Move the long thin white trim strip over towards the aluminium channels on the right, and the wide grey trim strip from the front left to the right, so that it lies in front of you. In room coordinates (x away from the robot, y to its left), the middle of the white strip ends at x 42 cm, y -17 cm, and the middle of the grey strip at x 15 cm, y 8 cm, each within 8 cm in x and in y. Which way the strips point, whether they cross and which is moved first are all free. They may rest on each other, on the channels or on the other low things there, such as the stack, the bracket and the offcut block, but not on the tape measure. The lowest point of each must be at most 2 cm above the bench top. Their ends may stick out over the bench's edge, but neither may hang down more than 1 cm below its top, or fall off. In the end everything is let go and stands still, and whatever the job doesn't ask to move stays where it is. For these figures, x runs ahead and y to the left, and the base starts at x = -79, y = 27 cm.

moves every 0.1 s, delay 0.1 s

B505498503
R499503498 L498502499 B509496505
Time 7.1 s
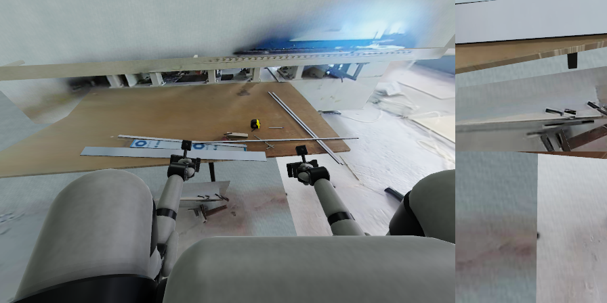C545 R589659382514567573598479501089e577604266 L448653386489563577598519498089e457603268

R500503498 L498502499 B513493507
R499503499 L498502499 B516491508
R500503499 L498501499 B517490508
R500503498 L498501499 B517490508
L498501499 B517490508
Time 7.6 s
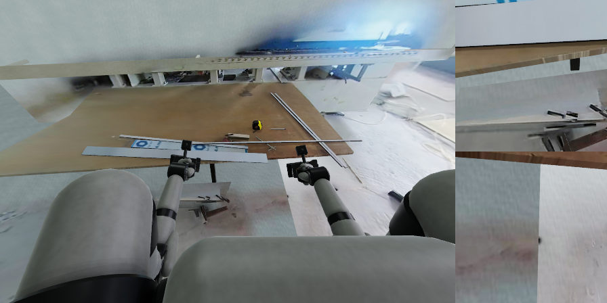C545 R589659382514567573598479501089e577604265 L448653386489563577598519498089e457603267

R500502499 L499501499 B517490509
B517490509
B517490509
B517490508
B517491508
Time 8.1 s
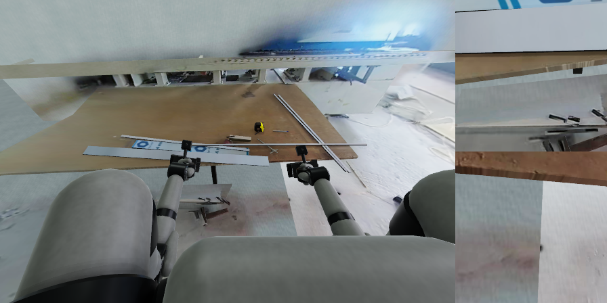C545 R589659382514567573598479501089e577604265 L448653386489563577598519498089e457603267

B517491508
B517491508
B517490509
B517490509
B517490508
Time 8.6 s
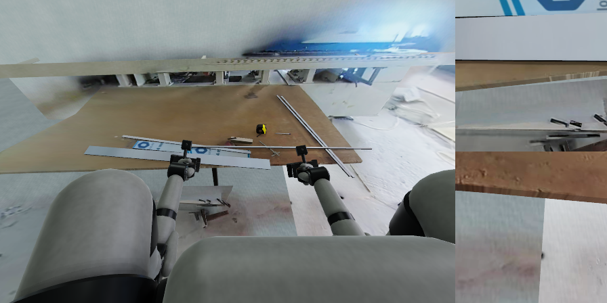C545 R589659382514567573598479501089e577604265 L448653386489563577598519498089e457603267

B517490508
B517490508
B517490508
B517490509
B517490509
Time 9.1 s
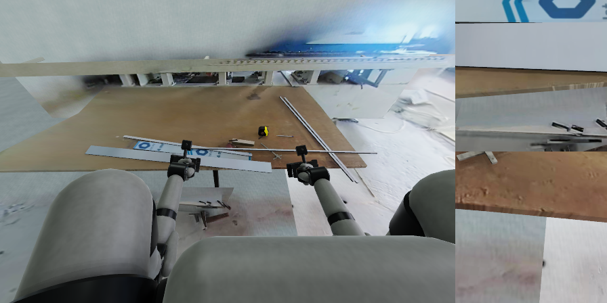C545 R589659382514567573598479501089e577604265 L448653386489563577598519498089e457603267

B517490509
B517490508
B517490508
B517490508
B517490508
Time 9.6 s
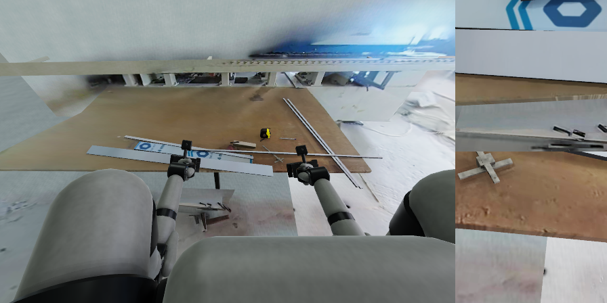C545 R589659382514567573598479501089e577604265 L448653386489563577598519498089e457603267

B517490508
B517490509
B517490509
B517490509
B517491508
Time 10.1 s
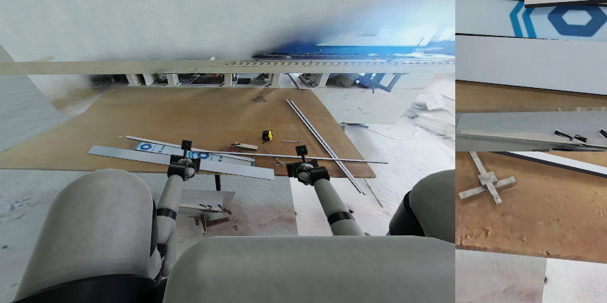C545 R589659382514567573598479501089e577604265 L448653386489563577598519498089e457603267

B517491508
B517491508
B517490509
B517490509
B516490508
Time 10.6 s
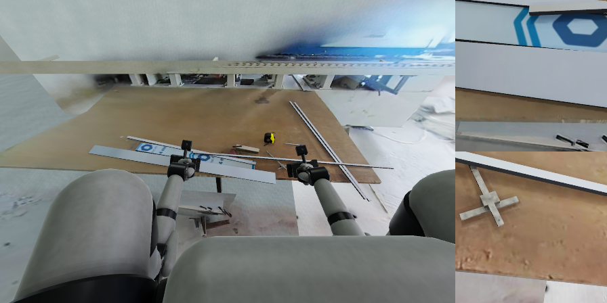C545 R589659382514567573598479501089e577604265 L448653386489563577598519498089e457603267

B516490508
B516490508
B517490508
B517490508
B517490508
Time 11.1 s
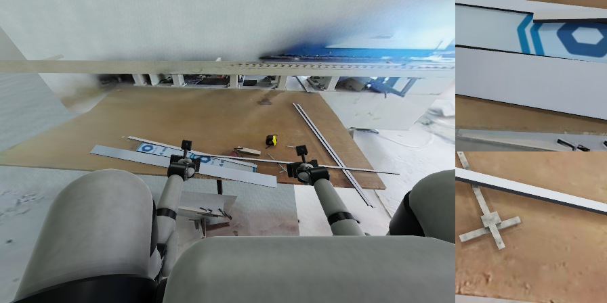C545 R589659382514567573598479501089e577604265 L448653386489563577598519498089e457603267

B517490509
B517490509
B517490509
B517490508
B517490508
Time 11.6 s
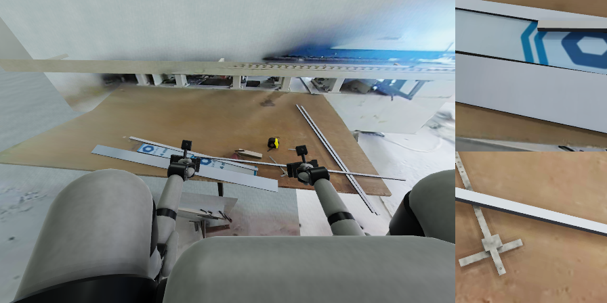C545 R589659382514567573598479501089e577604265 L448653386489563577598519498089e457603267

B517490508
B517490509
B517490509
B517490509
B517490508
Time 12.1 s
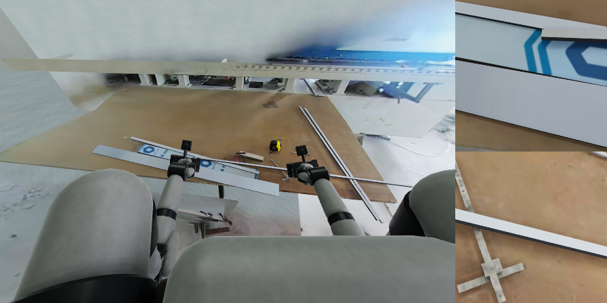C545 R589659382514567573598479501089e577604265 L448653386489563577598519498089e457603267

B517490508
B517490508
B516490508
B516490509
B516490509
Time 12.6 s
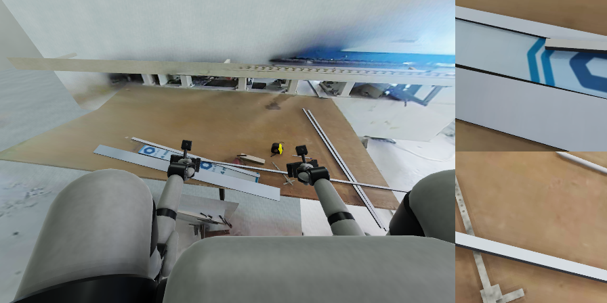C545 R589659382514567573598479501089e577604266 L448653386489563577598519498089e457603267

B517491509
B517491508
B517490508
B517490508
B517490508
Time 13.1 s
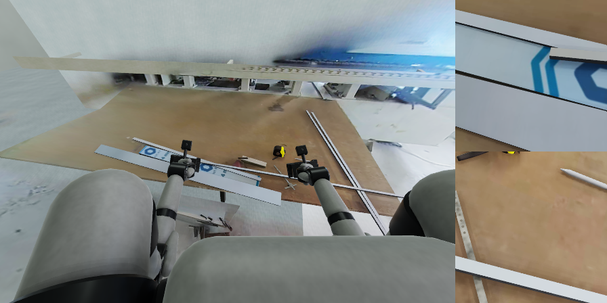C545 R589659382514567573598479501089e577604265 L448653386489563577598519498089e457603267

B517490509
B517490509
B517490509
B517490508
B516490508
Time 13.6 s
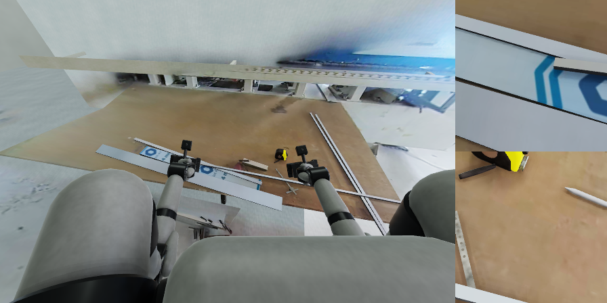C545 R589659382514567573598479501089e577604265 L448653386489563577598519498089e457603267

B516490508
B516490508
B517490509
B517490509
B517490509
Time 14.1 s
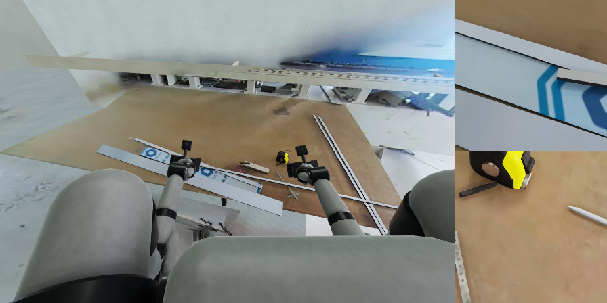C545 R589659382514567573598479501089e577604265 L448653386489563577598519498089e457603267

B517490508
B517490508
B517490508
B517490508
B517490509
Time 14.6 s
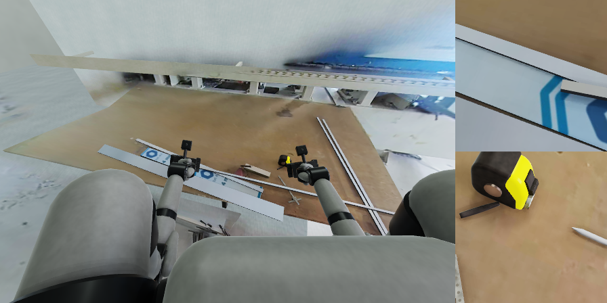C545 R589659382514567573598479501089e577604265 L448653386489563577598519498089e457603267

B516490509
B516490508
B516490508
B517490508
B517490509
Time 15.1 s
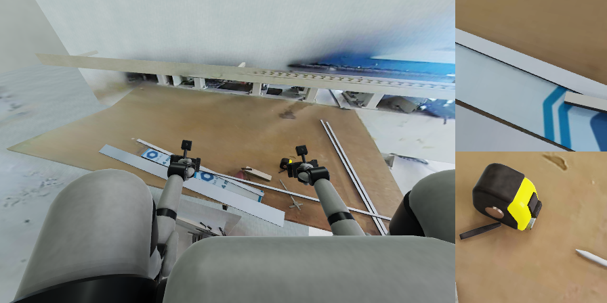C545 R589659382514567573598479501089e577604266 L448653386489563577598519498089e457603267

B517490509
B517490509
B516490508
B516490508
B516490508
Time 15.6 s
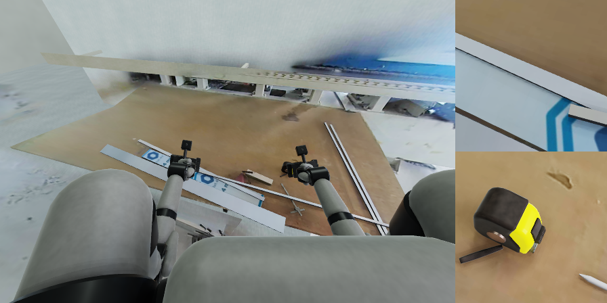C545 R589659382514567573598479501089e577604266 L448653386489563577598519498089e457603267

B517491508
B517491508
B517490508
B517490509
B516490509
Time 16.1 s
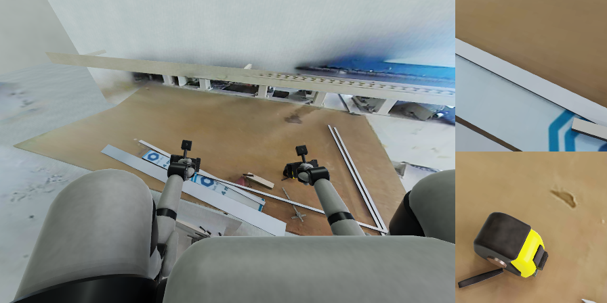C545 R589659382514567573598479501089e577604265 L448653386489563577598519498089e457603267

B516490509
B516490508
B517490508
B517490508
B517490508
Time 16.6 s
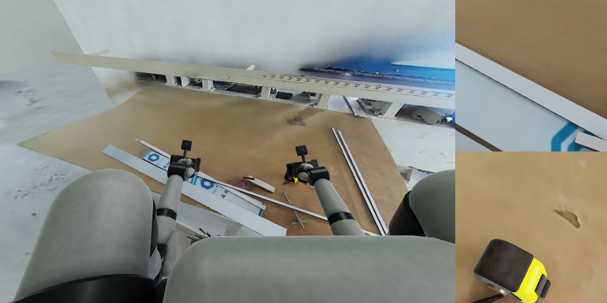C545 R589659382514567573598479501089e577604265 L448653386489563577598519498089e457603267

B517490508
B517490509
B516490509
B516490509
B516490508
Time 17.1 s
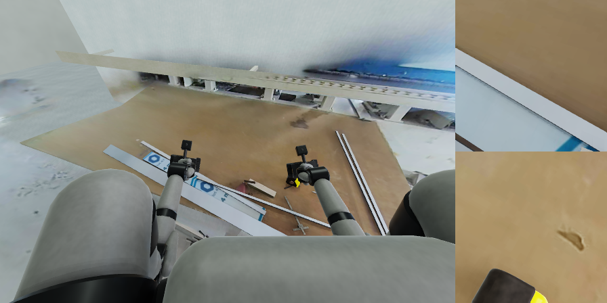C545 R589659382514567573598479501089e577604265 L448653386489563577598519498089e457603267

B516490508
B517490508
B517490509
B517490509
B517490509
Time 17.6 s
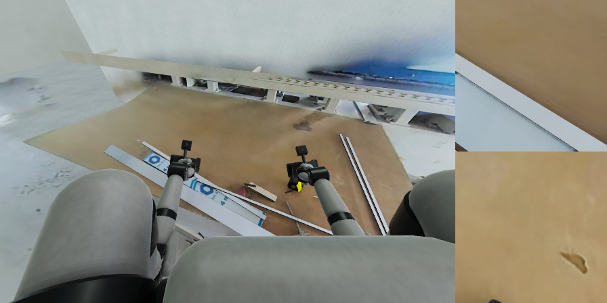C545 R589659382514567573598479501089e577604265 L448653386489563577598519498089e457603267

B512493506
B508495503
hold
hold
hold
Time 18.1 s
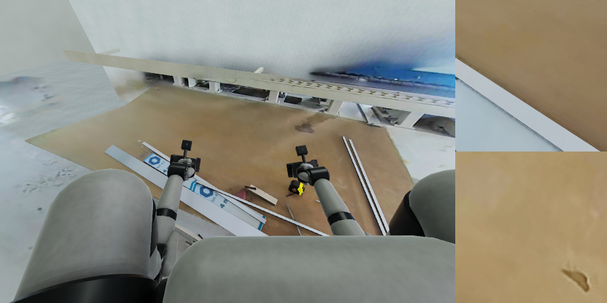C545 R589659382514567573598479501089e578604265 L448653386489563577598519498089e456603267

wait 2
R500501491497496499500 L498503499499505502500
R500502482493492498500 L496505497497509504500
R500505468488486496487 L492508496495516508500
R499507459485483495487 L491509496493520510500
R501508452483481494483 L487511494492523511500
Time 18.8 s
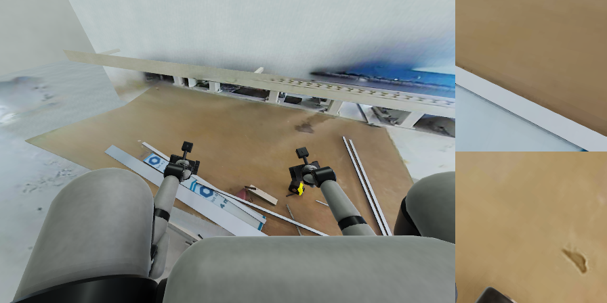C545 R589659374508574567596476516080e585602261 L448655385497567574595524482089e450601267

R502509450482480494492 L485511493492524512500
R502508450482479494486 L484511493492525512500
R503507450483479493491 L485512493492525512500
R503508451483479493485 L485511493492524512500
R503510451482480493491 L486510494492524512500
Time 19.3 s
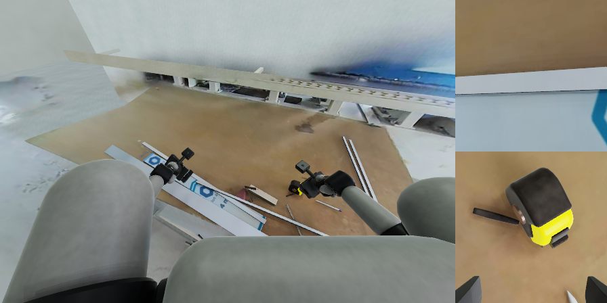C545 R589662351496590544581477555055e604590253 L443662381513577562572535441089e437590270

R504515453482481493488 L486510494492525512500
R506515459484481493493 L485510494492525512500
R505524461486482494500 L486510493492524512500
R504533462487483495500 L488510493492524511500
R505538465489486496500 L489510494492525511500
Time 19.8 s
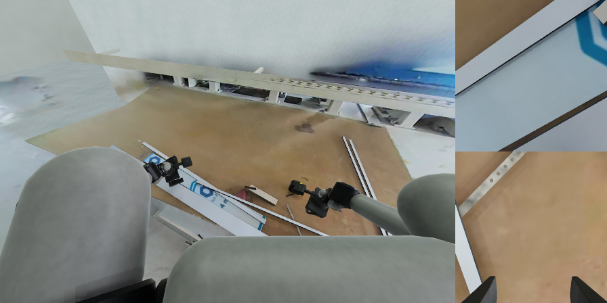C545 R589672329496599515556490582040e614578254 L437668377519588543532536412089e434582278

R502536470490489497500 L491511495492525511500
R500525482493492498500 L493510496492524510500
R496517489495494499500 L494508497492524509500
R498508497499496500500 L497508497492524509500
R501505500 L498513497492525510500
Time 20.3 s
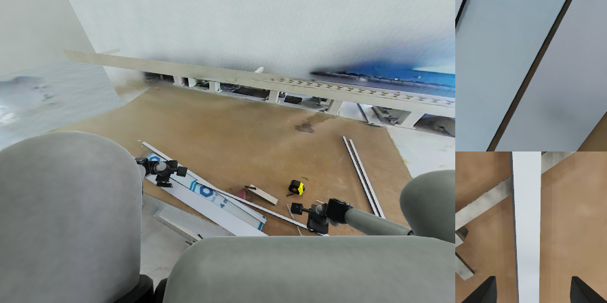C545 R590684317500600501542499591040e613578255 L429671373514596522485524404089e442576290

R503505499 L494519492491524510500
R503505500 L494520489492523511500
R503505501 L499516496494515505500
R503504502 L495514502503506504500e493541481
R503501501 L496510504507501502500
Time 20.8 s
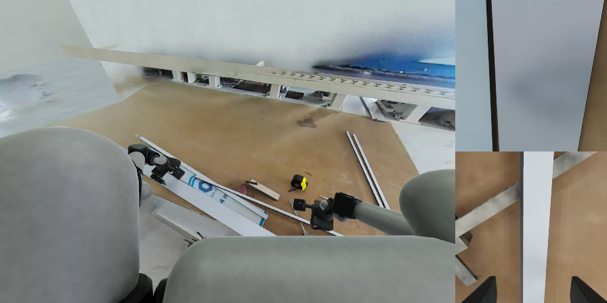C545 R590674316499600500541500591040e617570255 L427664372504599510450511414089e444574293

R500496501 L499520492510500502500
R500494501 L496524487508499503500
R499495501 L499519492510499502500
R500497501 L498510496505499501500
L499504498
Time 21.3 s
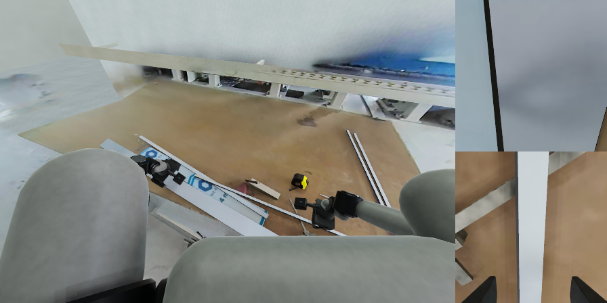C545 R590673316500600500541500591040e618569255 L427669371501597526450523417089e442588280

L498501499
L498501500
L498501500
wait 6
R501503499499501500500 L499504500
R503505498 L499507499
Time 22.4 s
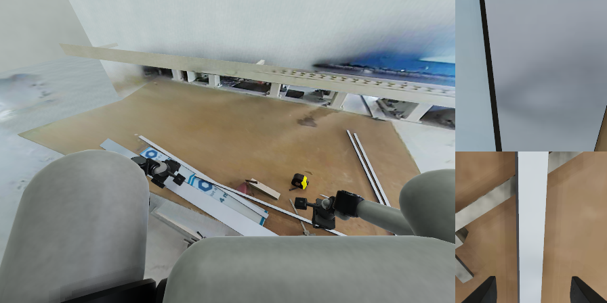C545 R591672316500600500541500591040e618569255 L427669371501596527450523417089e442589279

R503506497 L501507499
R502508496 L503507500
R501509496500501500500 L502508500
R500509496 L504507500
R498509497 L505507501
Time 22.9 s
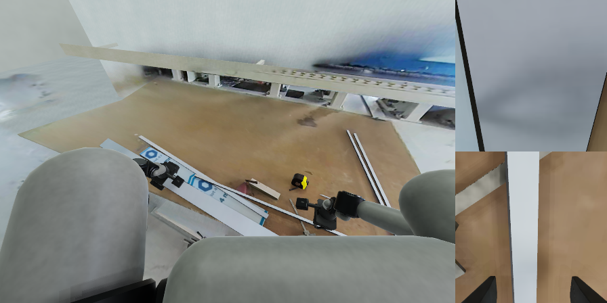C545 R592673316501600501542499591040e618570255 L425672370500596526450523416089e442587281

R499509497499501501500 L504508502
R499509498 L504507501
R498507498 L504505501
R498505498 L505504502
R497504498 L504505501
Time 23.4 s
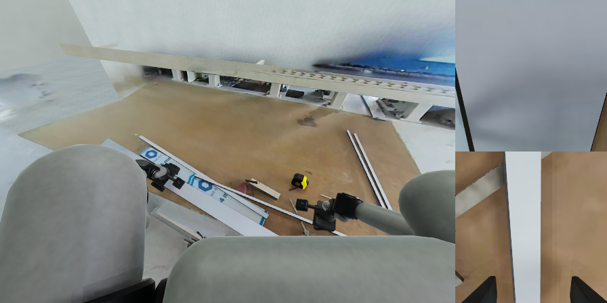C545 R593675315501600500544500590040e617571254 L425675370500596526450523416089e443585284

R498503498 L505505501
R498504498 L504505501
R500500500500500500500 L500500500
R500500500 L500500500
L500503497
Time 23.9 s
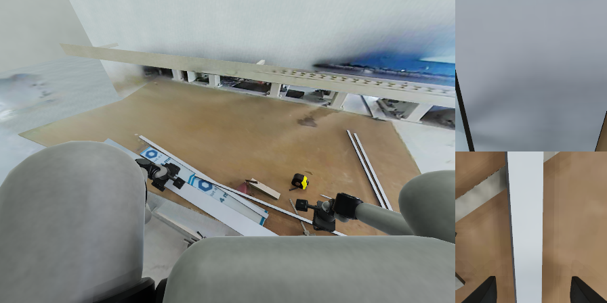C545 R592676315500600500544500590040e617571254 L425675371500596527450523417089e444584286

L501503498
L502503497
L503502498
L503501500
L502503498
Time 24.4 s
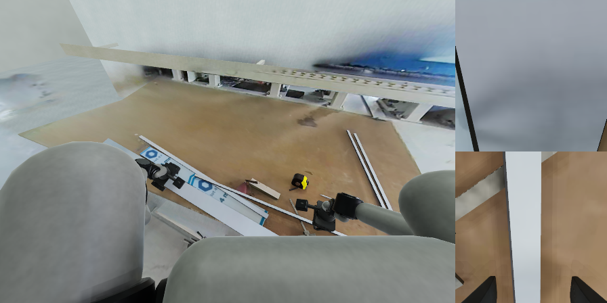C545 R593676315500600500544500590040e617571254 L425675371500596528449524417089e443584285

L502503498
hold
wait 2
R500502499 L501501500499500500492
R499504498 L501502500499500500492
R499505498 L501503500500500500486
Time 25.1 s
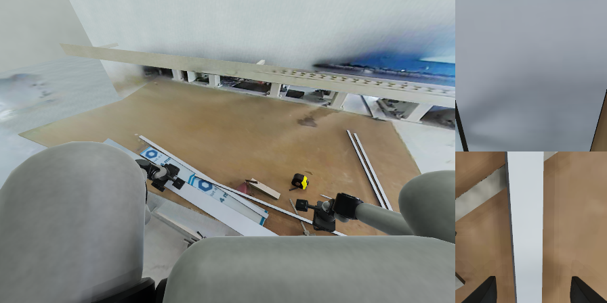C545 R592676315500600500544500590040e617571254 L424676370500597526450522416084e443584286

R499505499 L503503502501500500491
R500504500500499501460 L503502502501500500460
R501503500500499501460 L502502501500501500460
R500501500500499500474 L501501501500501500460
R500501501501500500487 L502502500500500500460
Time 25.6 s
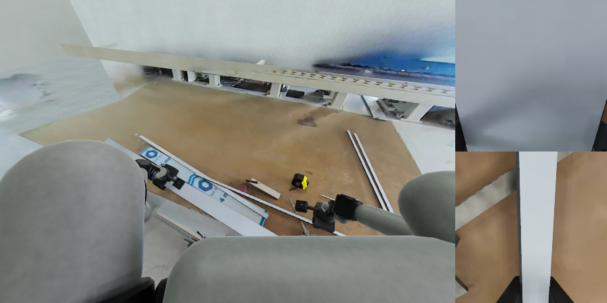C545 R592677315500600500544500590014e617572254 L425676371500596526450523416070e444583287

R500500500 L500500500500500500460 B500500500
L500500500
R501500500500500500514
hold
R500500500500500500496
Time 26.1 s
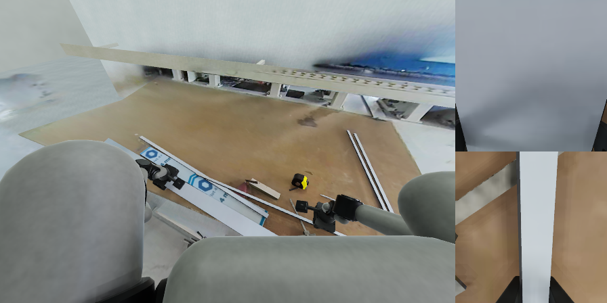C545 R593677315500600500544500590024e617572254 L425676371500596526450523416070e444583287

R500500500500500500489
R499500501500500500493
hold
hold
R499501500500500500486
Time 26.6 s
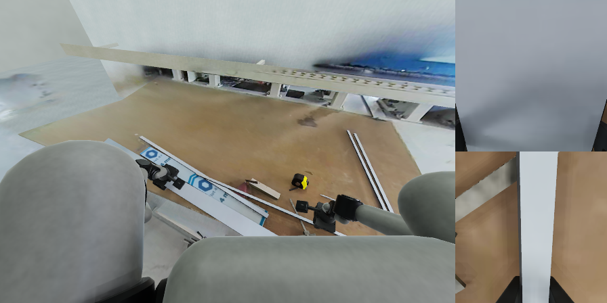C545 R593677315500600500544500590014e617572254 L425676370500597526450523416070e444583286

R499501500500500500486
R500501499500500500487
hold
hold
R499497500 L501497501
R499494500 L501494500
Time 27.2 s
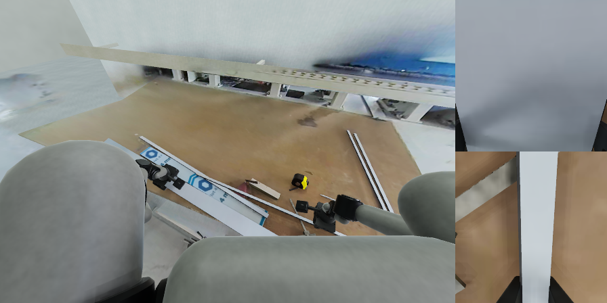C545 R593677315500600500544500590014e617571254 L425676370500597526450523416070e444584286

R500486500 L499486500
R504480500 L496480499
R505474502 L495474501
R507472505 L493472500
R507476504 L495478500
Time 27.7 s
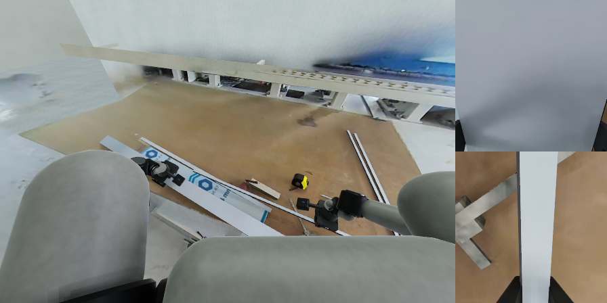C545 R591669313499600499543501590014e619566254 L426668370501597526450522416070e441589278

R506482503 L495483500
R505491502 L495492500
R505496503 L495495501
R504498503 L496497502
R504498503 L496497502
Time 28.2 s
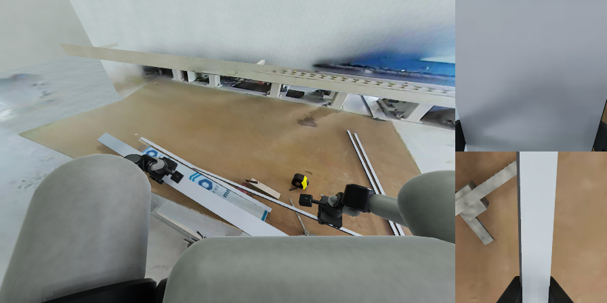C545 R592663314499600500543500590014e621561254 L426663370501597525450522416070e439590275

R504499503 L496497502
R504499503 L496497502
R503499502 L496497502
R502500501 L497499501
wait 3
R509495505502501499490 L510498498499500501490
R518490510504501498490 L521497495
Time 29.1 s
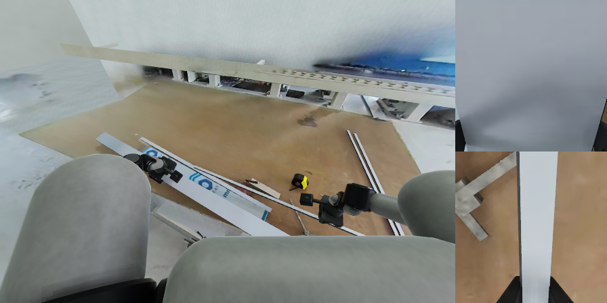C545 R593662315500600501544499590014e621559255 L425662370500597525450522416070e440591274

R529484514505501496490 L537496491497500501490
R531483514506501496490 L547499485495499501490
R537485518507502495490 L558498483494500501490
R540487520508502495490 L566497482494500501490
R541492519507502495490 L567497481494500501490e514514486
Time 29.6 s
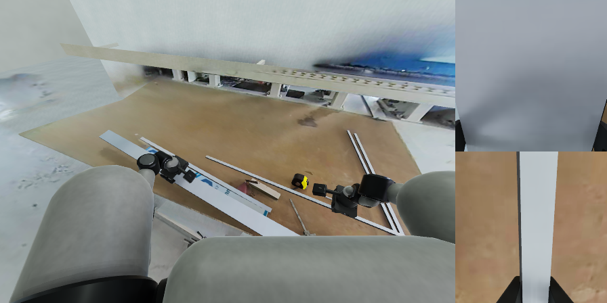C545 R607654323507599512547487587014e624551255 L443657365494598519449514415070e445598267

R541495518506502495490 L563497481494500502490e511509490
R540499519506502496490 L559497480493501503490
R540500520507502496490 L555497481494499504490
R540502520507502496490 L561496481494499503490
R538504519506501496490 L565497480493500502490e496490514
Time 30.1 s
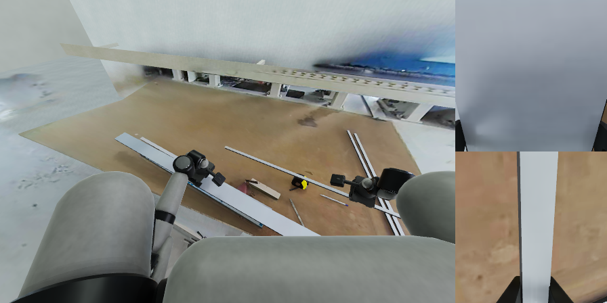C545 R628651334516596523549472583014e624549256 L472655356488599509449501414070e452603264

R537505518506501497490 L563498480495500501490e481480522
R536505518506502497490 L553496482
R536506517506502497490 L546497485
R535508517506502497490 L553499482e508487523
R530516516505501498490 L559502479e516489524
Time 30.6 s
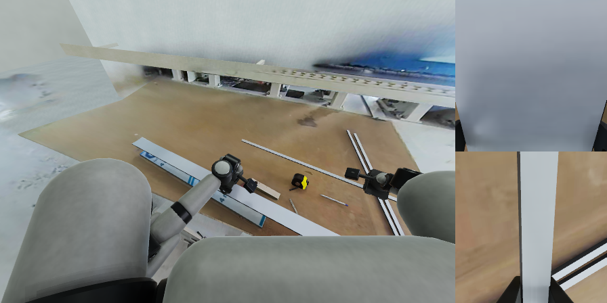C545 R649651344525591534549458577014e622558256 L502654346486599503449495414070e452597272

R525521516505501498490 L559500482
R511531510 L559501483
R501537505 L560503480e536497517
R495538503 L562505476e539496515
R495535502 L561504478
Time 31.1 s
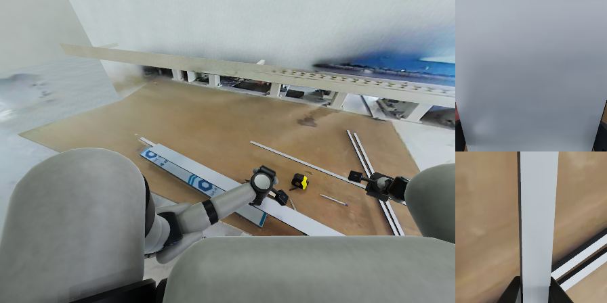C545 R660663348529588538548452573014e615572261 L529657334485599502449494414070e465594281

R494526503 L563503479
R495519504 L565504477e551496505
R496514504 L562513474e553493503
R497512503 L557518478
R496508502 L546519487
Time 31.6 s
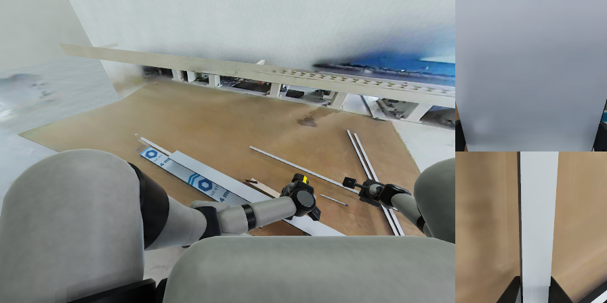C545 R659674349528588538549453573014e608580267 L556662324484599503449494414070e486593283

R496504502 L539521486
R498501502 L527517490e531492497
R499501501 L519512494e523491500
R499502500 L513508498
R499502500 L510507499
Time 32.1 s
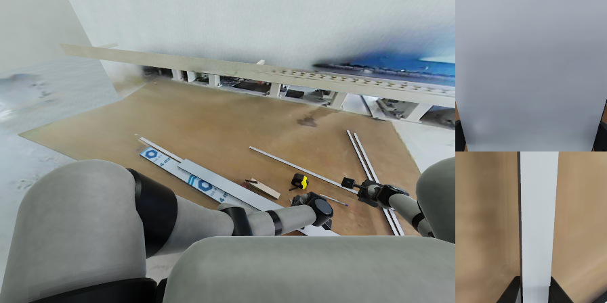C545 R659675349528588538549453573014e607580268 L567672321485599503449494414070e502590281

R499501501 L508504497
L506501498
L506498499
L505498500
L505499499
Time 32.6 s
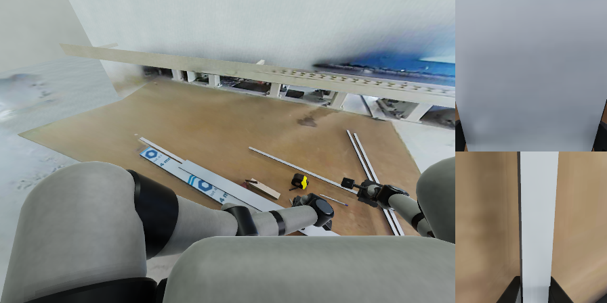C545 R659675349528588538549453574014e607580269 L568674321485599503449495414070e504589281

L505499499
L505499499
L503499500
hold
hold
hold
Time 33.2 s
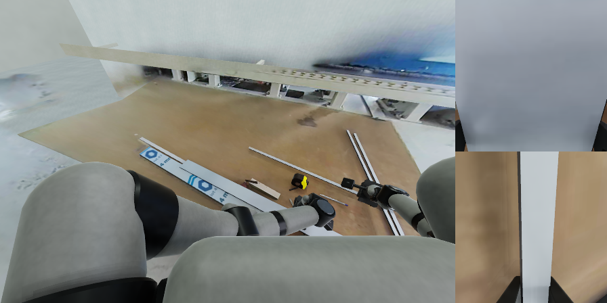C545 R659675349528588538549453574014e607581269 L569674321486599503449496414070e504589281

R499501500500500500522 L500501500500500501521
R499501500500500500522 L500501500500500501521
R500501500500500500519 L501500500500500500520
L498502498
L498503498
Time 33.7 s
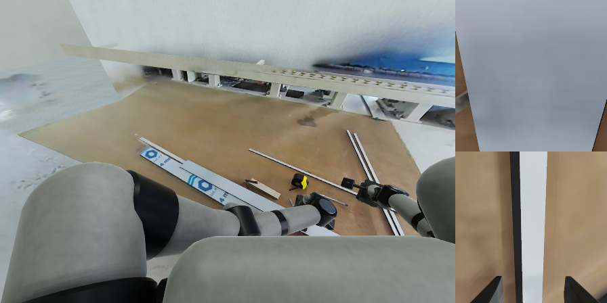C545 R659675349528588538548453574034e607580268 L570673321486599504449496414089e505589281

L497503498
L498502498
R497495496 L500495499
R495489494 L500488499
R496480486 L498475499
R498475477 L495467502
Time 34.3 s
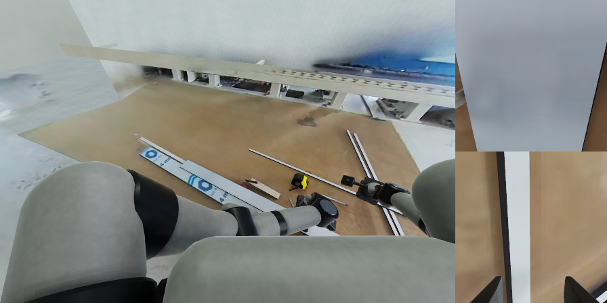C545 R657670350527587540549452573034e610578264 L570670320486599504449496414089e503589281

R499473473497500499500 L487467502
R502473473497500498500 L481469503e473488522
R502480478497500499500 L482478502e478484523
R503486482 L485483505
R504493490 L492490504
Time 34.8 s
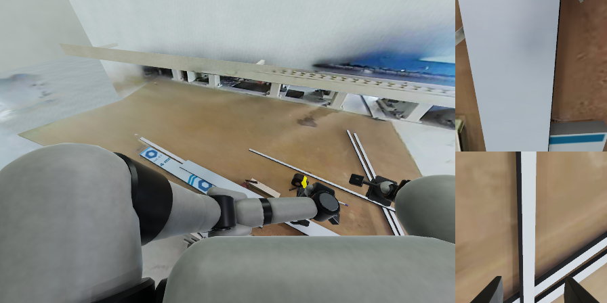C545 R655657341526588539549453574034e621563254 L564654320486599504449496414089e493586288

R502499495 L496497500
R500502497 L498501498
R500502496
R500503497
R499503497
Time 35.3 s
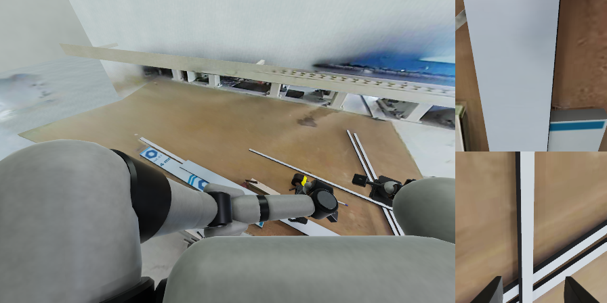C545 R656656340527588539548453574034e622560254 L564654321486599504449496414089e491585289

R500501498
R500501498
hold
hold
hold
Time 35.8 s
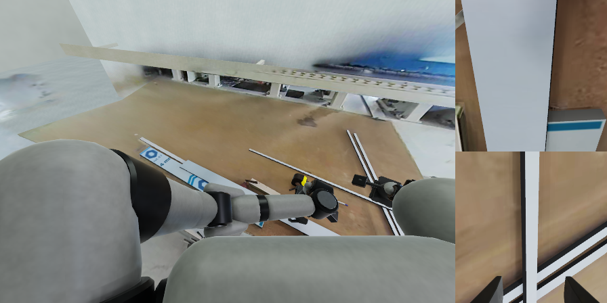C545 R655656340527588538549453574034e622560254 L563654320486599504449496414089e491585289

hold
hold
hold
hold
hold
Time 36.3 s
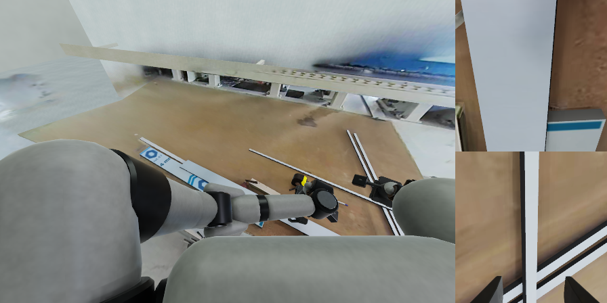C545 R656656339527588538549453574034e622560254 L563654320486599503449496414089e491585290

hold
hold
hold
hold
hold
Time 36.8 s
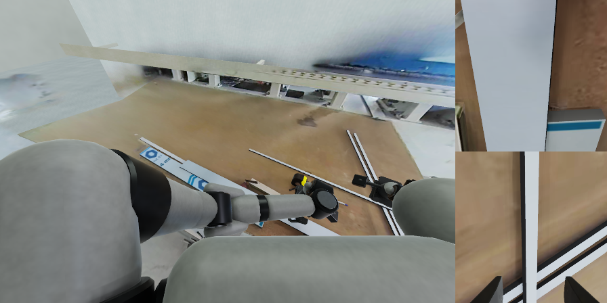C545 R656656339527588538549453574034e622560254 L563654320486599503449496414089e491585290

done
